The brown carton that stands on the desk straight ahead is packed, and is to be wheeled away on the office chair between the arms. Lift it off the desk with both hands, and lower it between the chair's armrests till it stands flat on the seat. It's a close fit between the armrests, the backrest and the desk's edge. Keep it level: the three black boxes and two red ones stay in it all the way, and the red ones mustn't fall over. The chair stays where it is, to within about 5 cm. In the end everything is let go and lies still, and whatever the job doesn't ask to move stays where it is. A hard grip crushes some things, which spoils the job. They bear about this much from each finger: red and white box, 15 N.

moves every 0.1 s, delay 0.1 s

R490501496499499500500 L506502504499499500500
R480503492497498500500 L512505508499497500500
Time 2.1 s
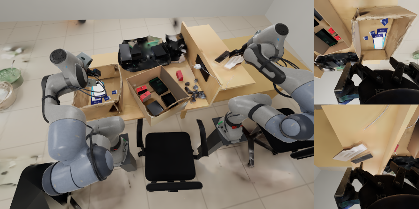C559 R640671454491587549402501480088e655631304 L394673409494588547401502483088e434630265

R467504487496496499493 L520508513498495500493
R456504483494496500493 L526510518498494500493
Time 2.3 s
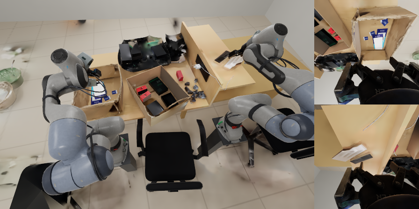C559 R637671453492588547402502479088e656631304 L396674409493589546402501482087e435630265

R452504482494496501493 L528510521498494499493
R450503481494496501500 L529511523498494499500
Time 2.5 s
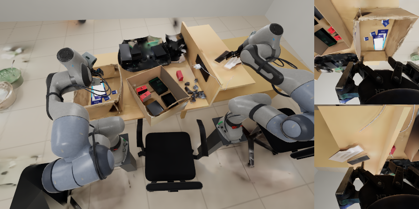C559 R631673451491589545403502476081e657631304 L400676412491589544402500479081e435628267

R450502480494496501500 L529511524498493499500
R450502480493496501500 L530511524498493498500
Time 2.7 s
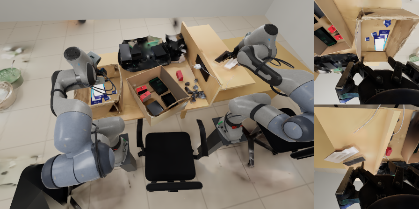C559 R624674448490590542404502473081e658631305 L403678414489590543403500476080e436626269

R461500485494497501500 L524507520498495498500
R460499486494497501492 L524506520498495498493
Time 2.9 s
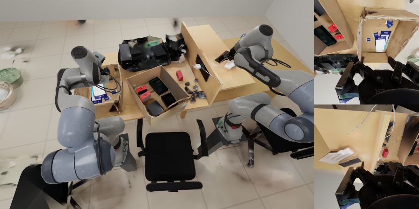C559 R617675445490591540404502470081e659631305 L408681417488591540404499473080e436623272

R458499486493497501492 L525506521499494498493
R452500484492497501493 L528507523499494498494
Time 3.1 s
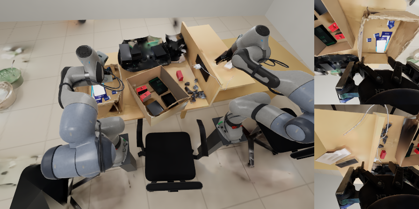C559 R612676443489592538405502468073e660630306 L411682419487591539405499470073e437622275

R459499488493498501500 L524506520499495498500
R458501487492497500500 L524508520498495498500
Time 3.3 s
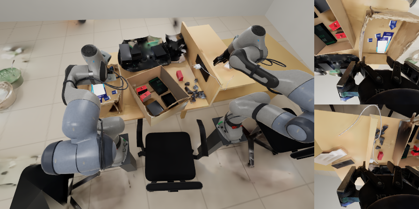C559 R607676441489593536406501467073e660629307 L413684421486591538405498468073e437620276

R456502486492497500500 L524509521498494498500
R451504484491497500500 L527511523498494498500
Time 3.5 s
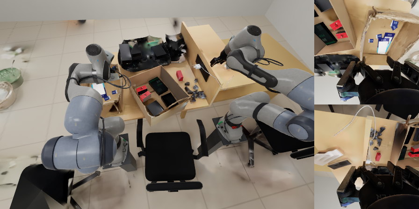C559 R602677439489594533406501465073e661627309 L416685422485592537406498466073e437618279

R458502487492498501500 L522508520499495498500
R458504487492497501493 L521510520499495498492
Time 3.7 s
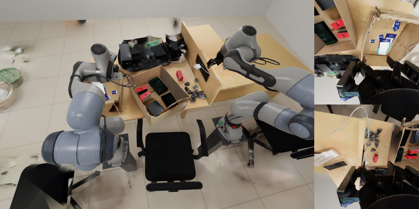C559 R596678437489595531407501463073e661625311 L420688425484592535407498464073e438616282

R456506486492497501493 L521511520499494498492
R452508483492497501493 L523513521499493498493
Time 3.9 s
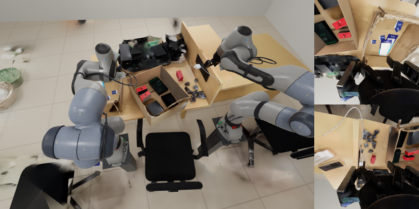C559 R592680436488595528408500461067e660623314 L423690426484593534407498463065e438615285

R459506486493498500500 L518510519499494499500
R458509487493498500500 L517512520499495499500
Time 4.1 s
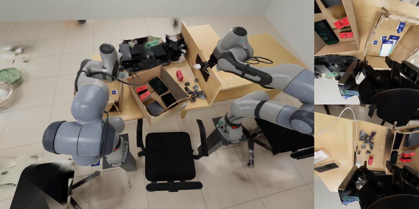C559 R585682432488596524409499459066e660620317 L427693428483593533408497460065e438613289

R457511487493498501500 L517514520499494499500
R453515486492497501500 L519517521498494499500
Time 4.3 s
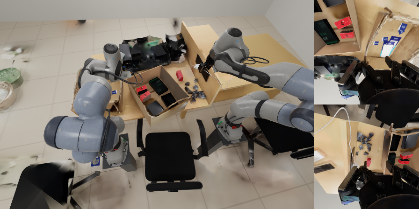C559 R580684430489597522409499458066e659618319 L430695430482593532409497458065e439612292

R460512489494498501500 L515513519499495499500
R459516490494498501494 L514515519499495499494
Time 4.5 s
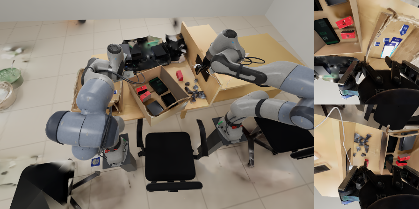C559 R575687429489598519410499456066e657616322 L433698432482594530410497456065e440610296

R459519489494498502494 L514517519499495499494
R456524487494498502494 L515520520499495499495
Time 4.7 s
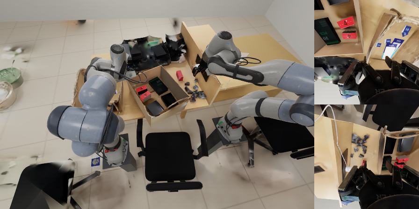C559 R572689428489598518411498455061e656615324 L434700433482594529411497455059e440609299

R463519490495499502500 L512516517499496500500
R465523490495499501500 L510518517499496500500
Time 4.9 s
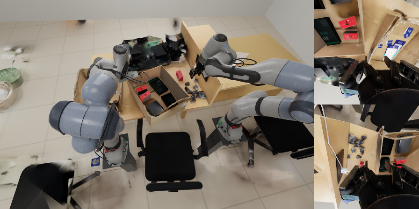C559 R567694426489598516412497453060e655613327 L437704434482594528411497454060e440608302

R466527491495499501500 L509520517500496501500
R464532490495499502500 L509524518500496501500
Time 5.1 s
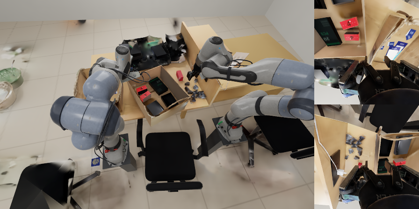C559 R564697425489598514412497452060e653611330 L439707436482595527412497452060e441607306

R469526491495500502500 L506519516500497501500
R474529492495501502500 L505519514
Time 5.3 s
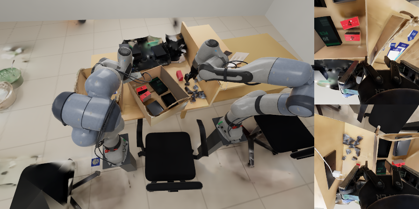C559 R560702424489599513413497451060e650610333 L441711437482595526413497451060e441607309

R479528494496501502500 L503517514
R481527494497501502500 L502516513501498502500
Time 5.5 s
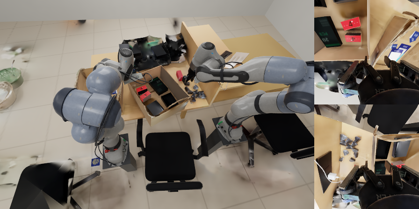C559 R557707423489599511413496450060e648608337 L442715438482595526413497451060e440606313

R484525494497501502500 L501515511
R486522494498502502500 L501513510
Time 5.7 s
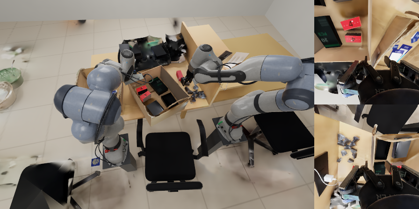C559 R556710423489599511413496450060e646607339 L443717438481595525413496450060e440606315

R489515495498502502500 L500507510
R491512495499502502500 L498505509
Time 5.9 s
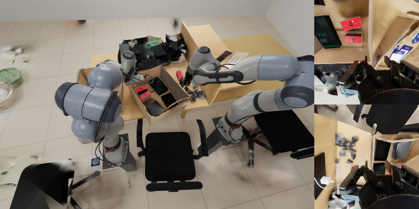C559 R555713422489599510413496450060e645607341 L443719439481595525413496450060e440606317

R493511496499502502500 L498504509
R493511496499502502500 L498504508
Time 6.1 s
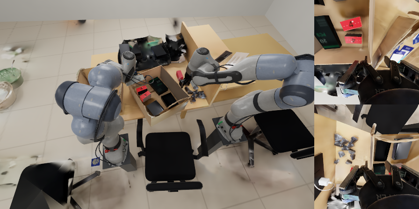C559 R554714422489599510414495450060e644606342 L443719439481595525413496450060e440605318

R494511496499502502500 L498505508
R493512496499502502500 L498506508
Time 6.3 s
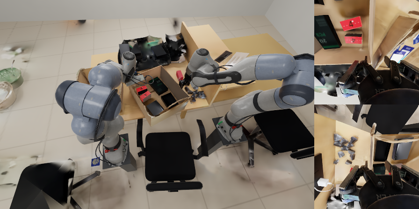C559 R554716422489599510414496450060e644606343 L443720439481595525414496450060e440605319

R493512496499502502500 L498506507
R494509496499502502500 L497505507
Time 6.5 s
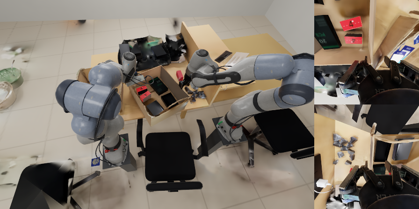C559 R554717422489599510414495450060e644606343 L444721439481595525414496450060e440605319

R494506497498502502500 L497503506
R495504497499502502500 L497501506
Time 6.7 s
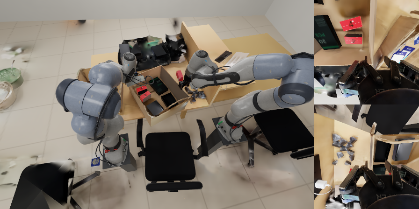C559 R554718422489599510414495450060e643606344 L444722439481595525414496450060e440605320

R495502498499502502500 L497499506
R495502498499502502500 L497499506
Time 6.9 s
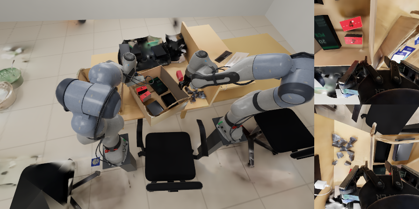C559 R553718422489599510414495450060e643606344 L444722439481595525414496450060e439605320

R495502497499502502500 L497499506
R496502497 L497499505
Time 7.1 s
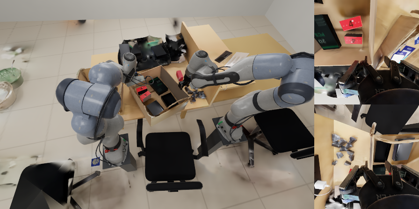C559 R553718422488599510413494450060e643606344 L443722440481595526414496450060e440605321

R497502498 L499499504
R498501499 L500499503
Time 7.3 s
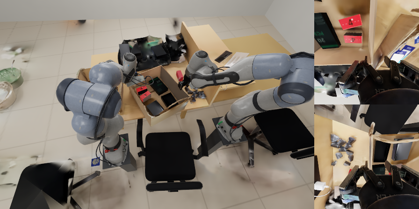C559 R552718421488599509413494451060e643606344 L443722440480594526414496449060e440605321

hold
hold
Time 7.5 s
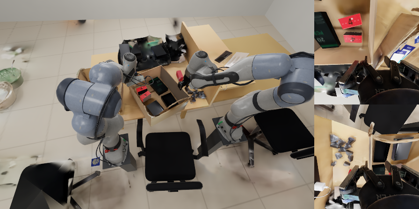C559 R552718421487599509413493451060e643606344 L443722441480594527414496449060e440605321

hold
hold
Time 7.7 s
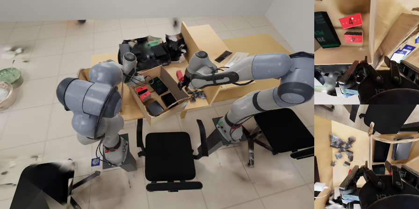C559 R552718421487599509413493451060e643606344 L443722441480594527414496449060e440605321

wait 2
R502507502 L500508500499499500500
R503514504 L502515502
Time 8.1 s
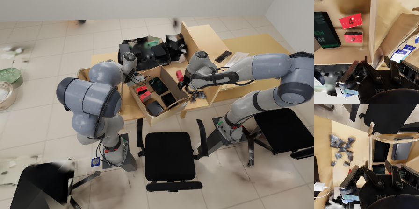C559 R552718421487599509413493451060e642606345 L443722441480594526414496449060e440605322

R504525505 L503526503
R504532505 L504532504
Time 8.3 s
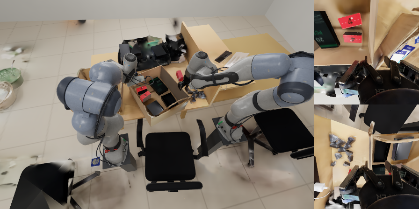C559 R552721422487599510413493452060e642605346 L443724441478594526414495449060e439605324

R504530505 L504530503
R503527504 L503528501
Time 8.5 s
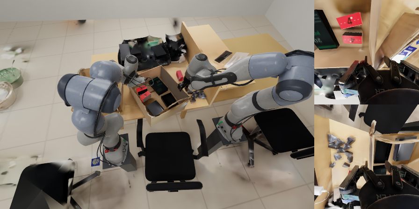C559 R553727422486599509413492452060e640605349 L443730442479594526414495449060e437605329

R502523504 L502523500
R502519505 L501519500
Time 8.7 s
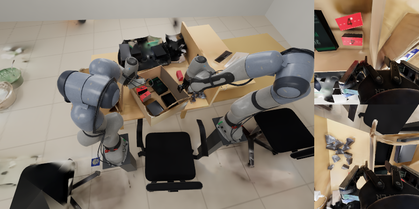C559 R553729422486599508413492452060e638604351 L444733442479594526414495449060e436605332

R503515505 L501515500
R504512505 L501512499
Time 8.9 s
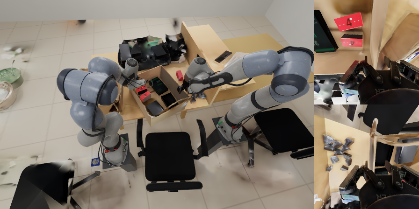C559 R552732421486599508413492452060e637604353 L444735442479594525414495449060e435605335

R504509506 L501510499
R504508506501499498485 L501508499500500499485
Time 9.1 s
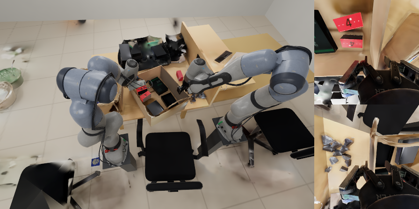C559 R552733421486599508413491452060e636604355 L444737442480595525414495449060e434605336

R504508506502499498485 L501508500500500499485
R504505506502499498466 L501505500500500499466
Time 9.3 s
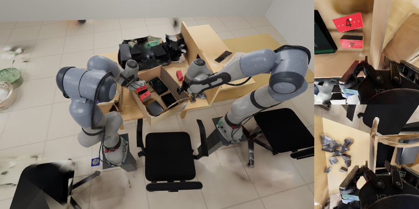C559 R552734421486599508413491452046e636604355 L444738442480595526414496448045e433605337

R505502506502499498479 L501502499500500500480
R505499506502499498460 L501498499500500500460
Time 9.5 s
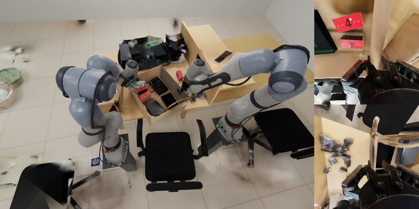C559 R552735421486599507413491452027e636604356 L444738442480595525414496448025e432605338

R505496506502499498471 L500496499500500500473
R505496506502499498475 L500496498500500500477
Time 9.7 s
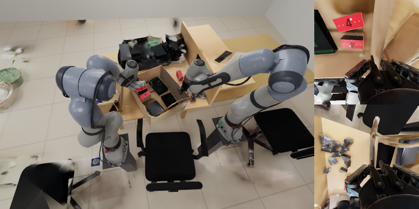C559 R553735422486599507412491453010e635604356 L443738442479595525415495448007e432605338

R501494504502498498490 L504496499501501500493
R500494503502498499495 L505496498501501500493
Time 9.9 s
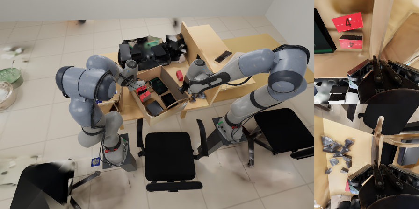C559 R553735422486599507412491453006e635604356 L443738442480595525415495448007e432605338

R500494503502498499495 L505496498501501500493
R500494503502498499495 L505496498
R500494503502498499495 L505496498
R500494503502498499495 L505496498
R500494503502498499495 L505496498
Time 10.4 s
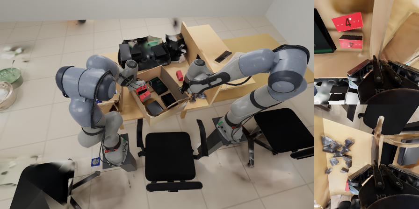C559 R553735422487599508412492452006e635604356 L443738442480595525415496448007e432605338

R500494503 L505496498
R499494502 L505496498
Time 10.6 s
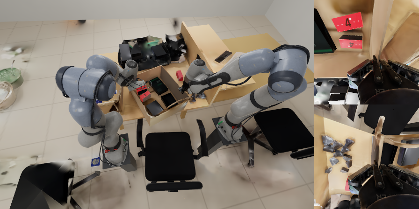C559 R554735422487599508413493451006e635604356 L443738442480595525415496448007e432605338

R499494502 L504496498
R499494502 L504496498
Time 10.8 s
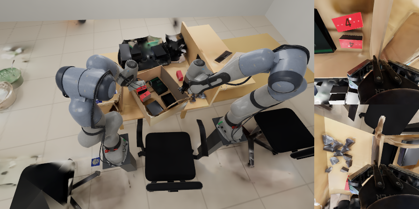C559 R554735422488599508413493451006e635604356 L443738442480595525415496448007e432605338

R498494502 L503496498
R497494503 L502496499
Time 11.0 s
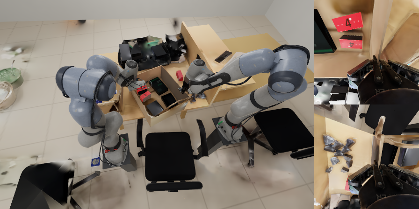C559 R554735422488599508413494451006e636604356 L443738442480595525415496448006e432605338

R496494503 L502496499
R496494503 L501496499
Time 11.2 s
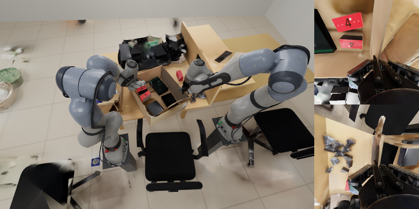C559 R554735422488599508413494451006e636604355 L444738442481595525415496448006e432605338

R496494503 L501496499
R496487502 L499488499
R496479501500501502495 L498479500500500501493
R499467490500502502495 L500465494
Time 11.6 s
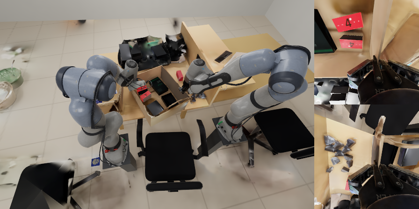C559 R554734422489599508413494451006e637604354 L444738442482595524415497448006e433605337

R502457478499504502495 L503453489501502503494
R505465464499506503495 L508457481502504504494
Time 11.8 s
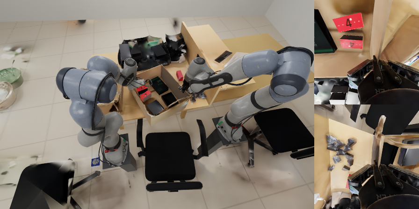C559 R555727420490599508412495452006e640605348 L445732441483596523414498449006e436605331

R507475453499506503495 L511466475502505504494
R508486447500507504495 L512478470502505504494
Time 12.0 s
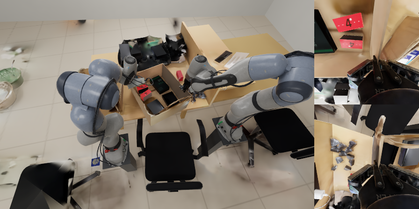C559 R556724416491599508411496454006e644606342 L446728440483595525413497451006e438605326

R508495445500507504495 L513488467501505503493
R508499446500507505495 L513493467500505502493
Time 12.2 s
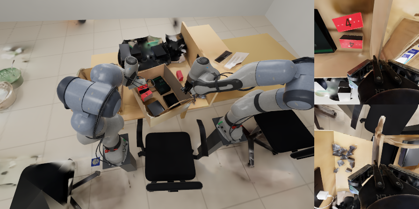C559 R558723408491599509410496456006e649608336 L449727435483595526412497453007e440605319

R507500447500506505495 L513495468500505502493
R507499449500506505495 L513495469500505502493
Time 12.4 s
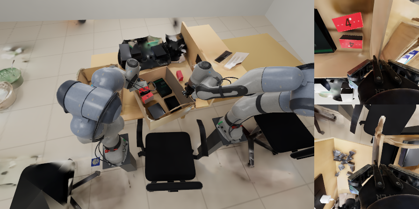C559 R559723400492599509409496459006e654611331 L451727431483595526410496456007e441606315

R507499450500506505495 L513494469501505501493
R507498451500506505495 L513493469501505501493
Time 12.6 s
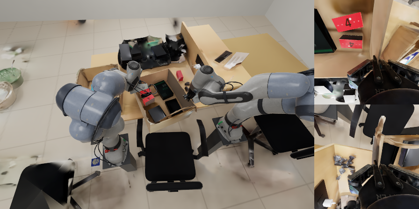C559 R561724393492599510408496462006e659614327 L454728426484595527409496459007e441606311

R507498451500506505495 L513493469501505501493
R507498452500506505495 L513493470501505501493
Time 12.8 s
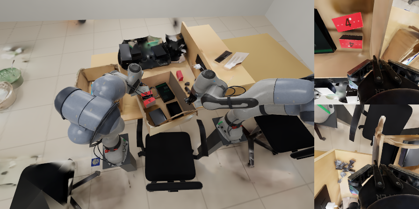C559 R563724383493599510406497466006e666618324 L457728421485595528407496463007e440607305

R507498452500506505495e545532480 L513493470501505501493
R507497453499506505495e544533483 L513493470500504501493
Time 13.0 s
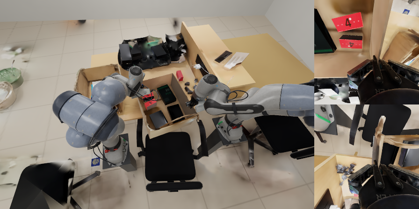C559 R564724377493599511405497468006e670621322 L459728418486595528406497465007e439608302

R507497453499506505495 L513492469500504501493
R506497454500505505495 L512492470500504501493
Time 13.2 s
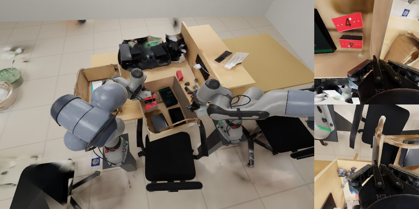C559 R566725368494599511404497472006e677626319 L462729413487595529405496468007e438609297

R506497454500505505495 L512492470500504501493
R506498454499505506495 L512493469500504501493
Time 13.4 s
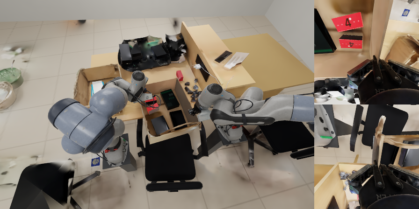C559 R567725362494599512404497474006e681628319 L465729409487595529405496471007e436610294

R506498454499506505495 L512493469500504501493
R506498454498506505495e531528499 L512494469500504501493
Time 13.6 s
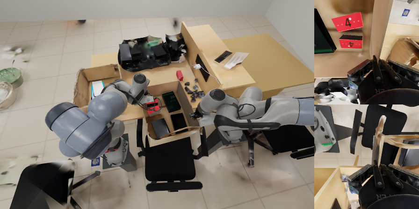C559 R569725353493599513403496477006e687632320 L468729404489595529403496474007e434612290

R505498454498506504495e527526499 L512494470501504501493
R505497455498506504495 L511494470501504501493
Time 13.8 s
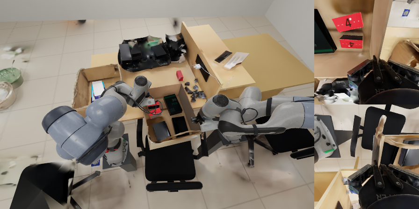C559 R570725348492599513402495479006e690635320 L470729400490595529403496477006e432612287

R504497455498506503495 L512494470501504501494
R504497454497506503495 L512494470501504502494
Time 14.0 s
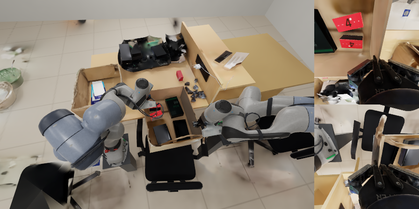C559 R571726339493599515402495482006e693638320 L474729395491595529402497480006e428614284

R504498453497506503495 L512495470501504502494
R504498453497506503495 L513495469501504502494
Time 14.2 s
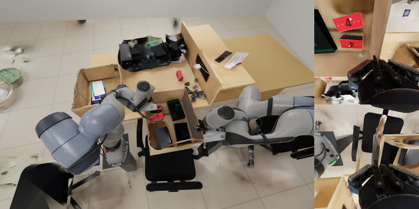C559 R572726332493599515401495485006e695639320 L477729390492595530401496483006e426615282

R504498453497506503495 L513495469501504501494e480518472
R504497453496507503495e509515496 L513495469501504501494e480518473
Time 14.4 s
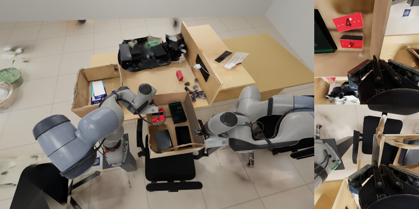C559 R573726326493598516401495487006e696640321 L479730387492595530401496485006e424616280

R504497453496507502495e507515494 L513495470502504501494
R503496454496507502495 L513494471502504501494
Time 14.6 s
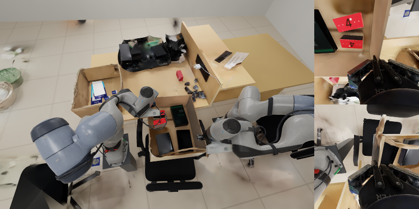C559 R575727317493598516401494491006e697642320 L483730381494595530401497489006e421618277

R503496454496507502495 L513494472502504501494
R499495468496505502495 L506494480502502502494
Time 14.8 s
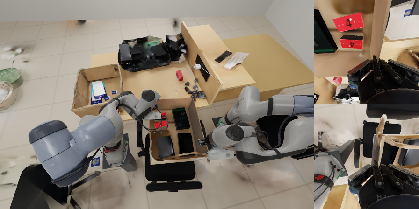C559 R576727311493598516400494493006e698643320 L485730377494595530400497491006e419619276

R498494471496505502495 L504495483501502502494
R497494474496505502495 L503495485501502502494
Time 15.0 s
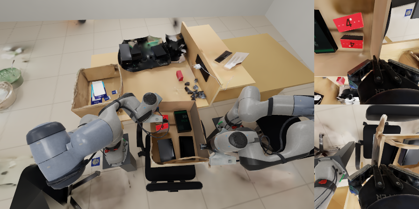C559 R577728307493598517400494494006e698644319 L487730374495595531400497493006e416620275

R497494474495505501495 L504495486
R497494474495505501495 L503495486501501502494
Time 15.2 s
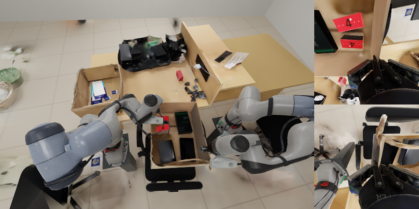C559 R577728303492598518400493496006e698644319 L489730372496595531400497495006e415620275

R497493477495504501495 L502495488e493512486
R496493484495504501495 L499494493e495512485
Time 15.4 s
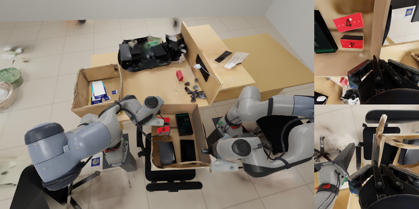C559 R578728299493598518400493497006e698645318 L490731369496595531400497497006e414621274

R495492487495503501495 L498493495501500502494
R494492488495503501495 L498492497
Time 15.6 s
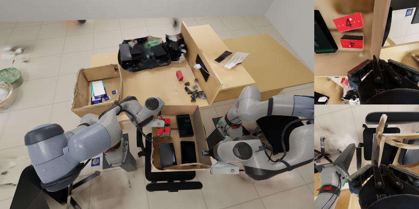C559 R578729298493598518400493498006e697645318 L491731368496595531400497497006e414621274

R494492488494503501495 L498492497
R495492487494504501495 L499493496
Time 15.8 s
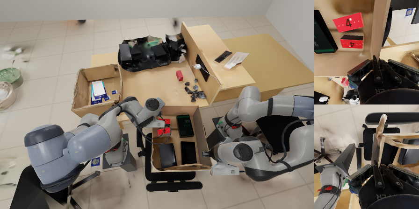C559 R578729297493598518400493498006e697645317 L491731367496595531400497497006e414621273

R495492486494503501495 L499493495501500502494
R495492486494503501495 L499493495
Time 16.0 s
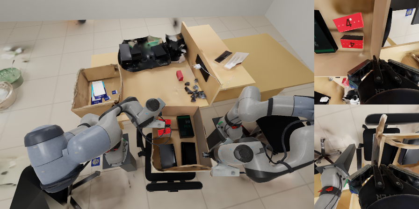C559 R579729296492598518400493499006e697645317 L492731367496595531400497498006e413621273

R495491489494503500495 L498493497
R494491492495503500495 L497493499
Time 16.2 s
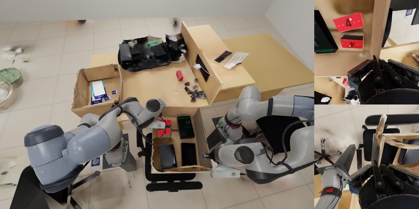C559 R579729294492598518400492500006e697645317 L492731366496595531400497499006e413622273

R494491494495502500495 L496493500e498511488
R494491496495502500495 L495493501e498511488
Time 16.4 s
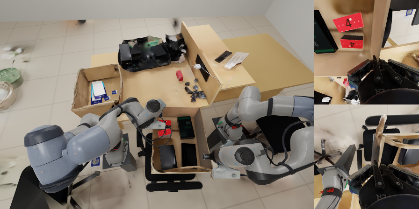C559 R579729294493598518400493500006e697645317 L493731365497595531400497499006e413622273

R494491497495502501495 L495493502
R493492498494502501495 L494492503
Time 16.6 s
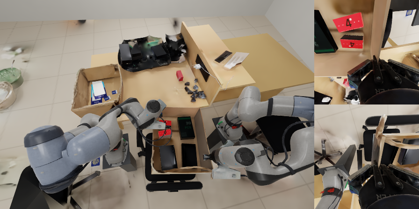C559 R579729293493598518400493500006e697645316 L493731365496595531400497499006e413622272

R494492498495502501495 L495493504
R495492499496501501495 L496494504
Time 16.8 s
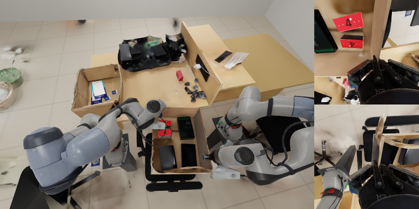C559 R578728293493598516400492502006e696645316 L492730365495595531400496498006e412623271

R498494500 L498496504
R499497500 L500498504
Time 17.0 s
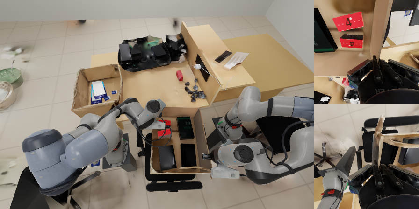C559 R577727293493599515400492503006e696645316 L491729365495595532400495497006e412624270

L500500503
L500501503
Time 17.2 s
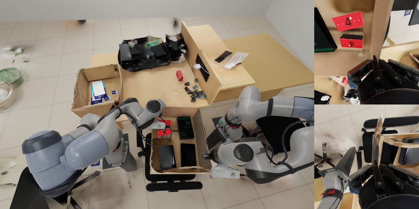C559 R577726293493599514400492503006e696646316 L491729365495594533400495497006e412625270

L500502502
L500502501
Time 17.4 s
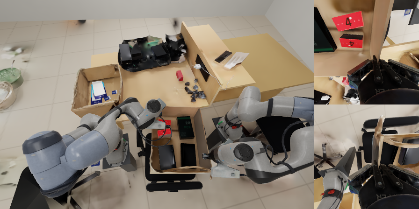C559 R577726293492599514400492503006e697646316 L491729366495594533400495498006e412625270

L500502500
R502501498 L500502500
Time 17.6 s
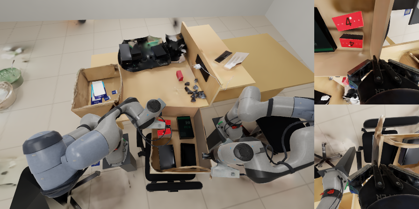C559 R577726293492599514400492503006e697646316 L491729366494594533400495497006e412625270

R502501498 L500502500
R502501498 L500502500
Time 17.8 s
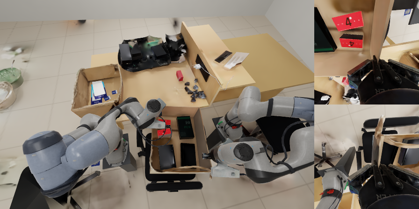C559 R577727293492599514400492502006e697646316 L491729366494594532400495498006e413625270

R503509498 L502510499
R504518497 L504519499
R505531497500500499495 L505531499
R505542499 L506541499
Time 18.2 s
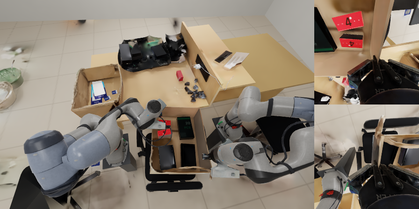C559 R577729292492599513400492502006e697647315 L492731366495594533400495498006e415623271

R505547501 L504547498
R504549501 L502550497
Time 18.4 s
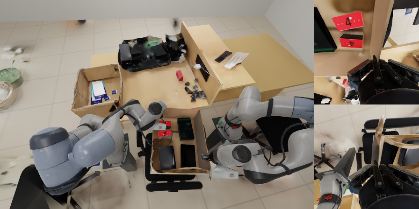C559 R578736292492599513400491502006e697648315 L493737366494594534400495499006e420621274

R503547501500500497495 L501549496
R502545500500500497495 L500548496
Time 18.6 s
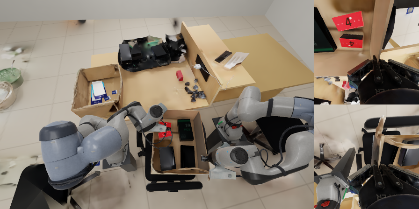C559 R579745292492599514400491502006e696650313 L494746366494594534400494499006e428617279

R502542500500500497495 L500545495
R503540499500501497495 L501542495e545489537
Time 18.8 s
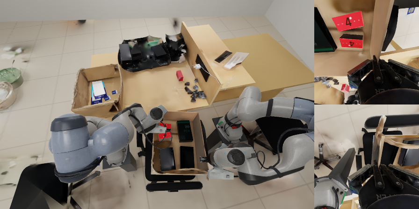C559 R578749293492599514400492501006e695651311 L494750366494594533400494498006e434616283

R503539498499501497495 L502539495e544493535
R504538497499501497495 L503537494
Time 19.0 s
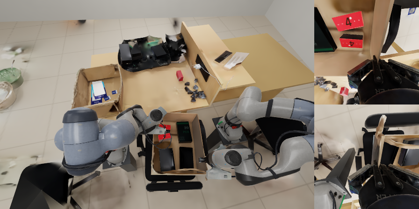C559 R578757293492599514400492501006e694653308 L493758367494594533400494498006e443615288

R505537496499501496495 L504536493
R505537494499501496495 L505535493
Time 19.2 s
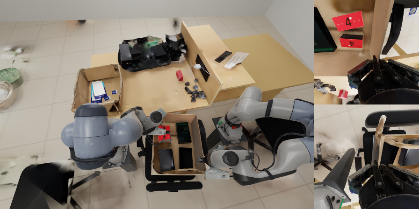C559 R579762294493599515400492501006e692654306 L493763367493594533400494498006e450615292

R505536493499501496495 L506534493
R506537492499501496495 L507534492
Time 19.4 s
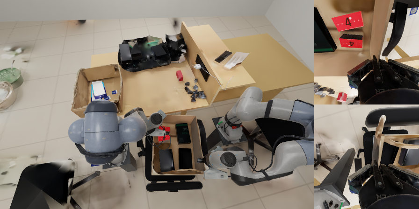C559 R579766294493599515400493501006e691655305 L493767367493594533400493498006e455616295

R506537492499501496495 L508533492
R507538493499501496495 L508533493
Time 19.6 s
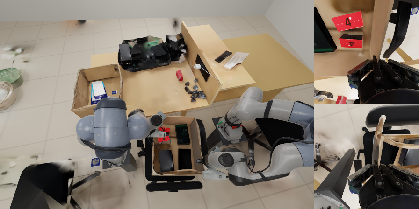C559 R579771294493599514400493502006e689656303 L493773366493594532400493497006e462618300

R507540495499500497495 L509534496
R508543497500500497495 L510535499501501497494
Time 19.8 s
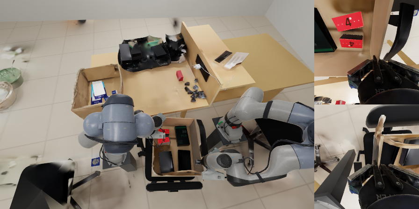C559 R578778293494599513400493502006e687659300 L492779365492595531400493497006e470621305

R509546500500500497495 L511537503502501497494
R509547502500501497495 L513539505502501497494
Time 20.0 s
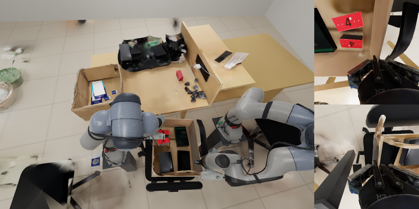C559 R578782294493599513400493501006e686661299 L492784366492595531400493497006e475625308

R509548503500501497495 L513540506502501497494
R509547504500501496495 L513540507501501497494
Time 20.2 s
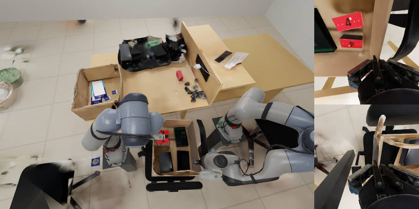C559 R579791296493599514400493502006e685667296 L492792368492595531400492497006e483632312

R509546503499501496495 L512540505501501496494
R509544501499501496495 L512539504501501496494
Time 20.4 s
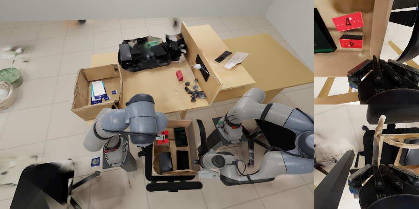C559 R578798298494599514400493502006e683671294 L492798370491595531400492497006e489638316

R509540498499501497494 L512534501501501496493
R510536495499501497494 L513529498501501496493
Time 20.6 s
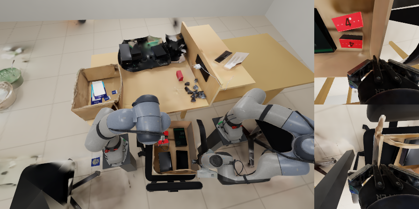C559 R578802299494599514400494501006e682674293 L492803371491595531400492497007e492643318

R510529493499501497494e487506492 L513522495501501496493
R510523491499501497494e488502494 L513515494500501496493
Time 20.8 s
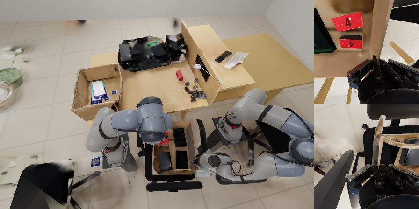C559 R578808299494599515400494501006e680678292 L492809371491594532400492497007e495649319

R510516491498501497494 L513509493500501496493
R510512491498501498494 L513505493500501496493e503508487
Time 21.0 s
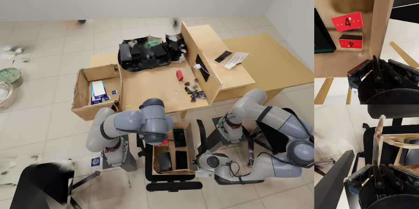C559 R578811299495599515400494502006e679680291 L492812371491594532400491497007e497653320

R511510491498501498494 L513502493500501495493e501506485
R511509492 L514500494501501495493
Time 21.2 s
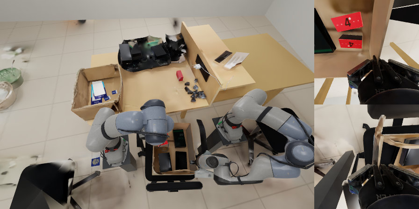C559 R578812299494599514400494502006e678681290 L492815371491595530400491497007e498655320

R512510493 L515498496502502495493
R511511492 L515499495502502496493
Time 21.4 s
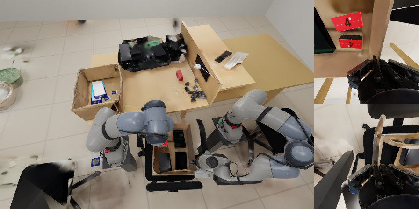C559 R578814299495599515400494501006e678683290 L492817371491595530400492496007e499658320

R511511491 L515500495502502496493
R511511491 L514501494502502496493
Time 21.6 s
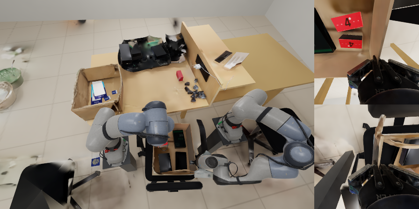C559 R578816300495599515400494501006e678684290 L492819371491595531400492496007e500659320

R511507490 L514498494502502496493e500505478
R511506489498501498495 L514498492501502496493e500505477
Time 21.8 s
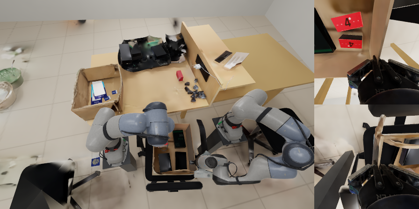C559 R578817300495599515400494501006e677685290 L492820371491595531400492496007e500661320

R511505490498501498495 L515497493501502496493
R512506490498501498495 L516496494502502496493
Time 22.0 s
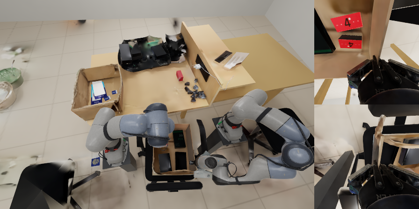C559 R578818300495599515400494501006e677686290 L491821371491595530400492496008e501662319

R512507490498501498495 L516497494502503496492
R512508490 L516499494502503496492
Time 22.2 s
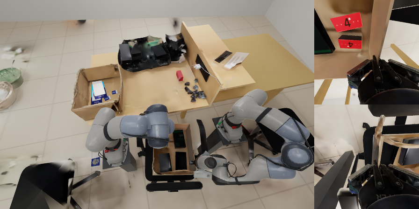C559 R578819300495599515400495501006e677686290 L491822371491595531400492495008e501664318

R512508490 L516499494501503496492
R512506491 L516498494501503496492
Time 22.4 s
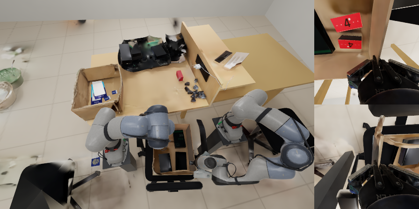C559 R578819299495599515400495501006e676686289 L491822371491595531400492496008e501664318

R512506491e494489497 L516498494501503496492e499504481
R512506491e494489497 L516498494501503496492e499504481
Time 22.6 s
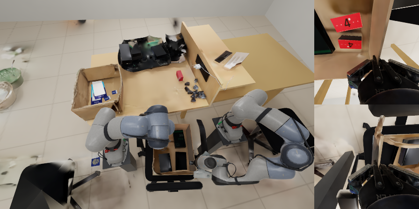C559 R578819299495599515400495501006e676686289 L491822371491595531400492496008e501664318

R512506491 L516498494501503496492
R512506491 L516498494502503496492
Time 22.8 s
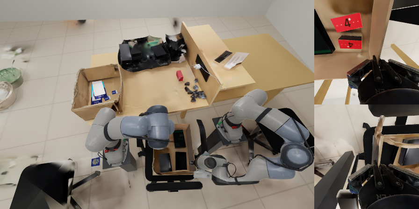C559 R578819299495599515400495501006e676686289 L491822371491595530400492496008e501664318

R512506491 L516498494502503496492
R512506491 L516498494502503496492
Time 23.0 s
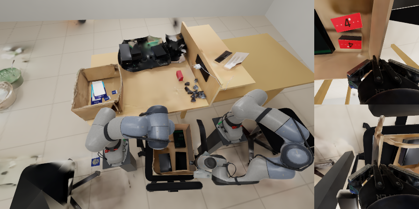C559 R578819299495599515400495501006e676686289 L491822371491595531400492496008e501664317

R512506491 L516498494502503496492
R512506491 L516498494502503496492
R512506491 L516498494501503496492
R512504491498501498540 L516496494501503496532
R512503491498501498540 L516495494501502496532
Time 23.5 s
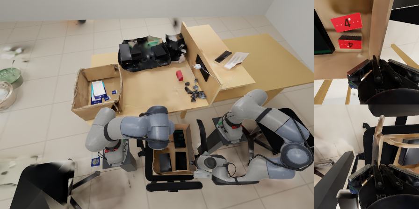C559 R578819299495599515400495501006e676686289 L491822371491595531400492496008e501665317

R512501491498501498540 L516493494501502496532
R515500490498501497537 L515490493501503496520
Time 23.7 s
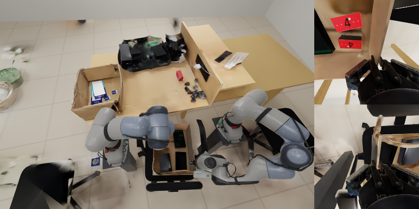C559 R576819300494599515400493501036e676686289 L492823372491595531400492495036e501665317

R518494489498501497525 L515483493501503497507
R519487488498501497512 L515477492501503497500
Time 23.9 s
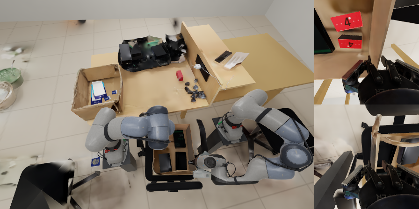C559 R575818300493599515400493501055e676686289 L492822372491595531400492495040e501665317

R520473488498501496500 L515462491501503497500e487466477
R523460489498501496500 L514448488500503497500
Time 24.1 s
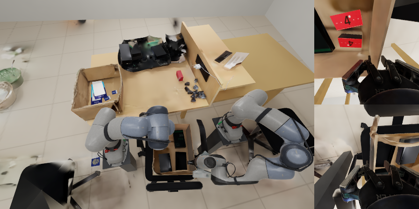C559 R574817299492599514400492501055e676686289 L492822373492594532400493496040e501664317

R528444492499501495500 L512431486500502497500
R534434494499501493500 L510419482499501497500
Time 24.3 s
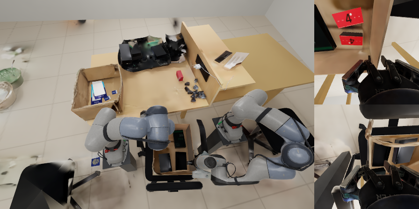C559 R572811298490598514401490500055e677683290 L493816375492594533400493497040e499659316

R536448496499502493500 L507433478498501497500
R538447498498504492500 L505431475497501497500
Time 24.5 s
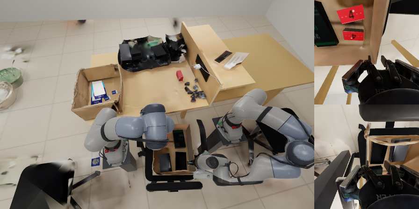C559 R571801297489598514401489499055e679677291 L495807376492594534400493496040e496651315

R538447501499504492500 L503430475497502497500
R535447502500504492533 L503430478498503498540
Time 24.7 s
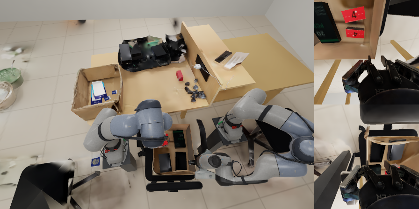C559 R572794297489598514401489499055e681671293 L495799376492594534400493495040e491642314

R535448502500504492533 L503432476497504498540
R535460503500504492533 L503444472496504497540
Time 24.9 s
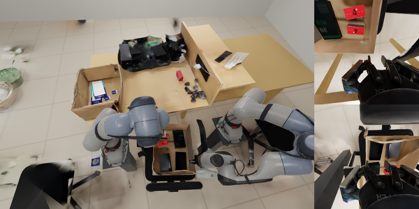C559 R572785296489598513401489499068e683666296 L495790377491593535400493494055e484633312

R534471504500503492520 L502456471495504497533
R533486505500503492507 L501472472495504497520
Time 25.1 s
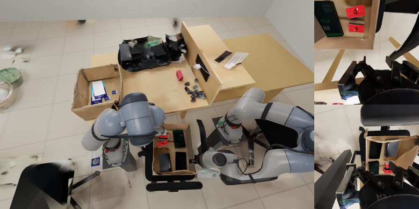C559 R573779296489599513401489500088e685662298 L495783376492593535400494494081e478627312

R530495506501503492500 L501483475496504498507
R528501506501503493500 L502490477497504498500
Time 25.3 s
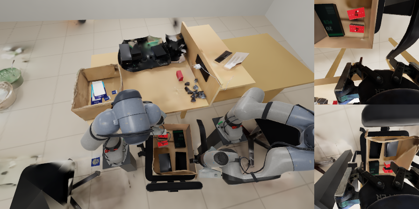C559 R574777296490599512401490500088e686660299 L494781375492594534400494494088e474623312

R527503506502503493500 L503493480498504498500
R527503505502503493500 L504494480498504498500
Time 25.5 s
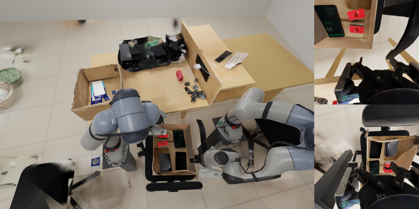C559 R574777296490599512400490500088e686659299 L494781374492594534400494494088e474623312

R527503504502503493500 L505494481498504498500
R525503501500502494500 L505495482498503498500
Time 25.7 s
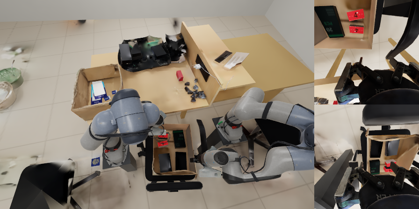C559 R575778298492599514400491501088e686659299 L494780373493594534400493496088e473622311

R521502498499501495500 L504496486498502497500
R516502496498500496500 L503497491
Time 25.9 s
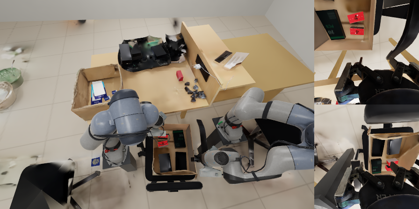C559 R578778298494599515400494502088e686657300 L495780371494594533400494499088e472621310

R510501495498500497500 L501498496
R503501496
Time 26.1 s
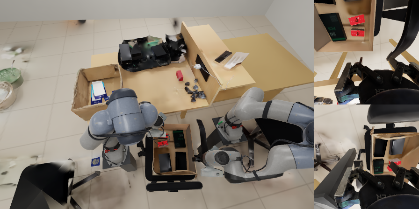C559 R581778298497599514400496502088e685654301 L495779369495595532400495499088e470620311

R499501497 L501501502
R496501499 L501501502
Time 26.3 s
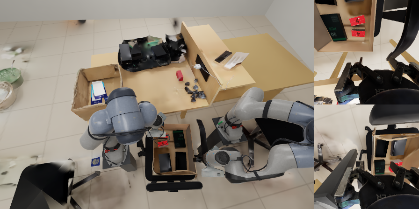C559 R582778297497599513400497502088e685653302 L495779369495595532400496498088e470620311

R495501500 L501502502
R495501501 L501502502
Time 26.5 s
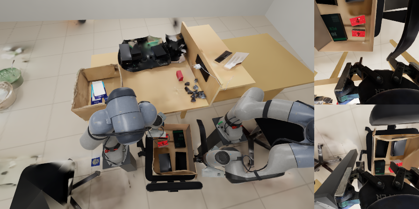C559 R582778297497599513400497502088e685652302 L495779369496595532400496498088e470620311

R496501500 L500502502
R496501500 L500502502
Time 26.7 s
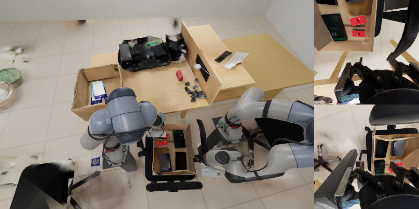C559 R582778297497599513400497503088e685652302 L495779369496595532400496498088e470620311

R497501499 L500502502
R497501499 L500502502
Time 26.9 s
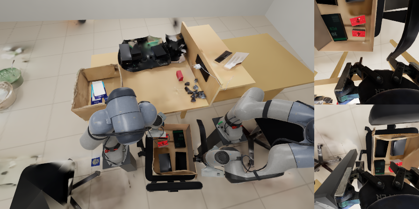C559 R581778297497599513400497503088e684652301 L495779369496595532400496498088e470620311

R498501498 L500502502
R498500498 L500502502
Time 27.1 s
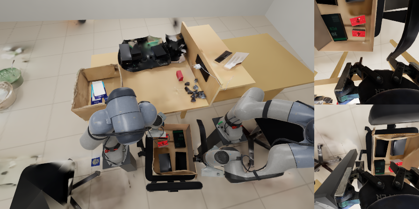C559 R581778298497599513400497503088e684652301 L495779369496595532400496498088e470620311

R498500498 L500502502
R498500498 L501502502
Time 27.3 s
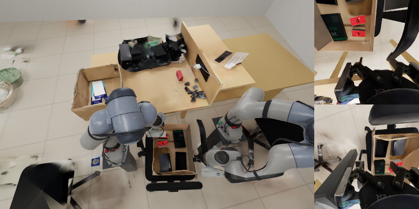C559 R581778297497599513400497503088e684652301 L495779369496595532400496498088e470620311

R498500499 L501501501
R498500500 L502501501
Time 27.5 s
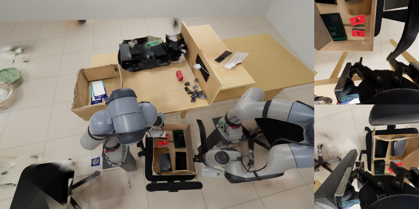C559 R581778297497599513400497503088e684652301 L495779369495595532400496498088e471621310

R498500501 L502500501
R498500502 L502500501
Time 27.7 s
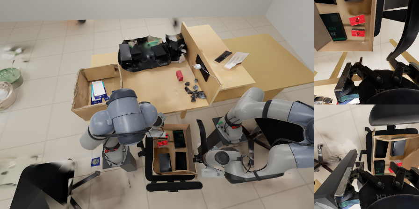C559 R581778297497599512400497503088e684652301 L495779369495595532400496498088e471621310

R498500502 L502499501
R498500502
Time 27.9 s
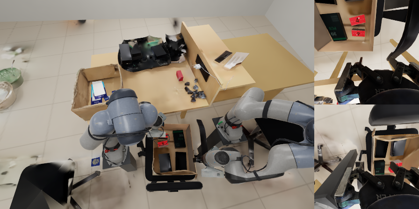C559 R581778297497599513400497503088e684652301 L495779369496595532400496498088e471621310

R498500501
hold
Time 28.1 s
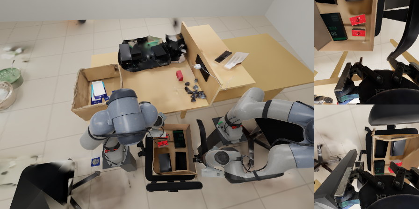C559 R581778297497599513400496502088e684653301 L496779370496595532400496498088e471621310

hold
hold
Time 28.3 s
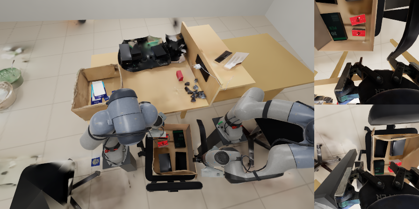C559 R580778297496599513400496502088e684653301 L496779370496595532400496498088e471621310

hold
hold
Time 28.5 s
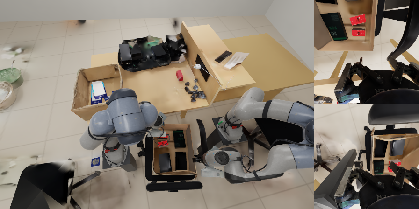C559 R580778297496599513400496502088e684653301 L496779370496595532400496498088e471621310

R502501500
hold
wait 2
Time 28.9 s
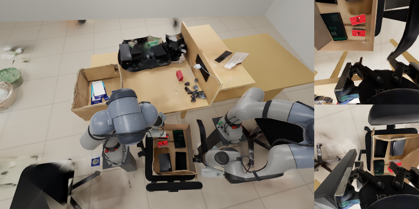C559 R581778297497599513400496502088e684653301 L496779370496595532400496498088e471621310

hold
hold
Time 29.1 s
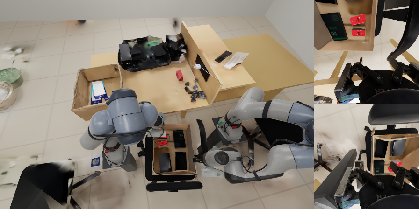C559 R581778297497599513400496502088e684653301 L495779370496595532400496498088e471621310

hold
hold
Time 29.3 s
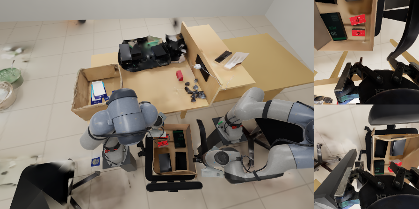C559 R581778297497599513400496502088e684653301 L495779370495594532400496498088e471621310

hold
hold
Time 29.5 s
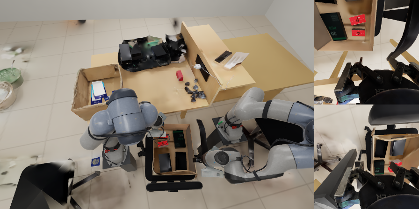C559 R581778297497599513400496502088e684653301 L495779370495594532400496498088e471621310

hold
hold
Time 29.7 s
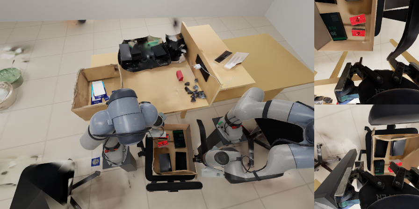C559 R581778297497599513400496502088e684653301 L495779370495594532400496498088e471621310

done
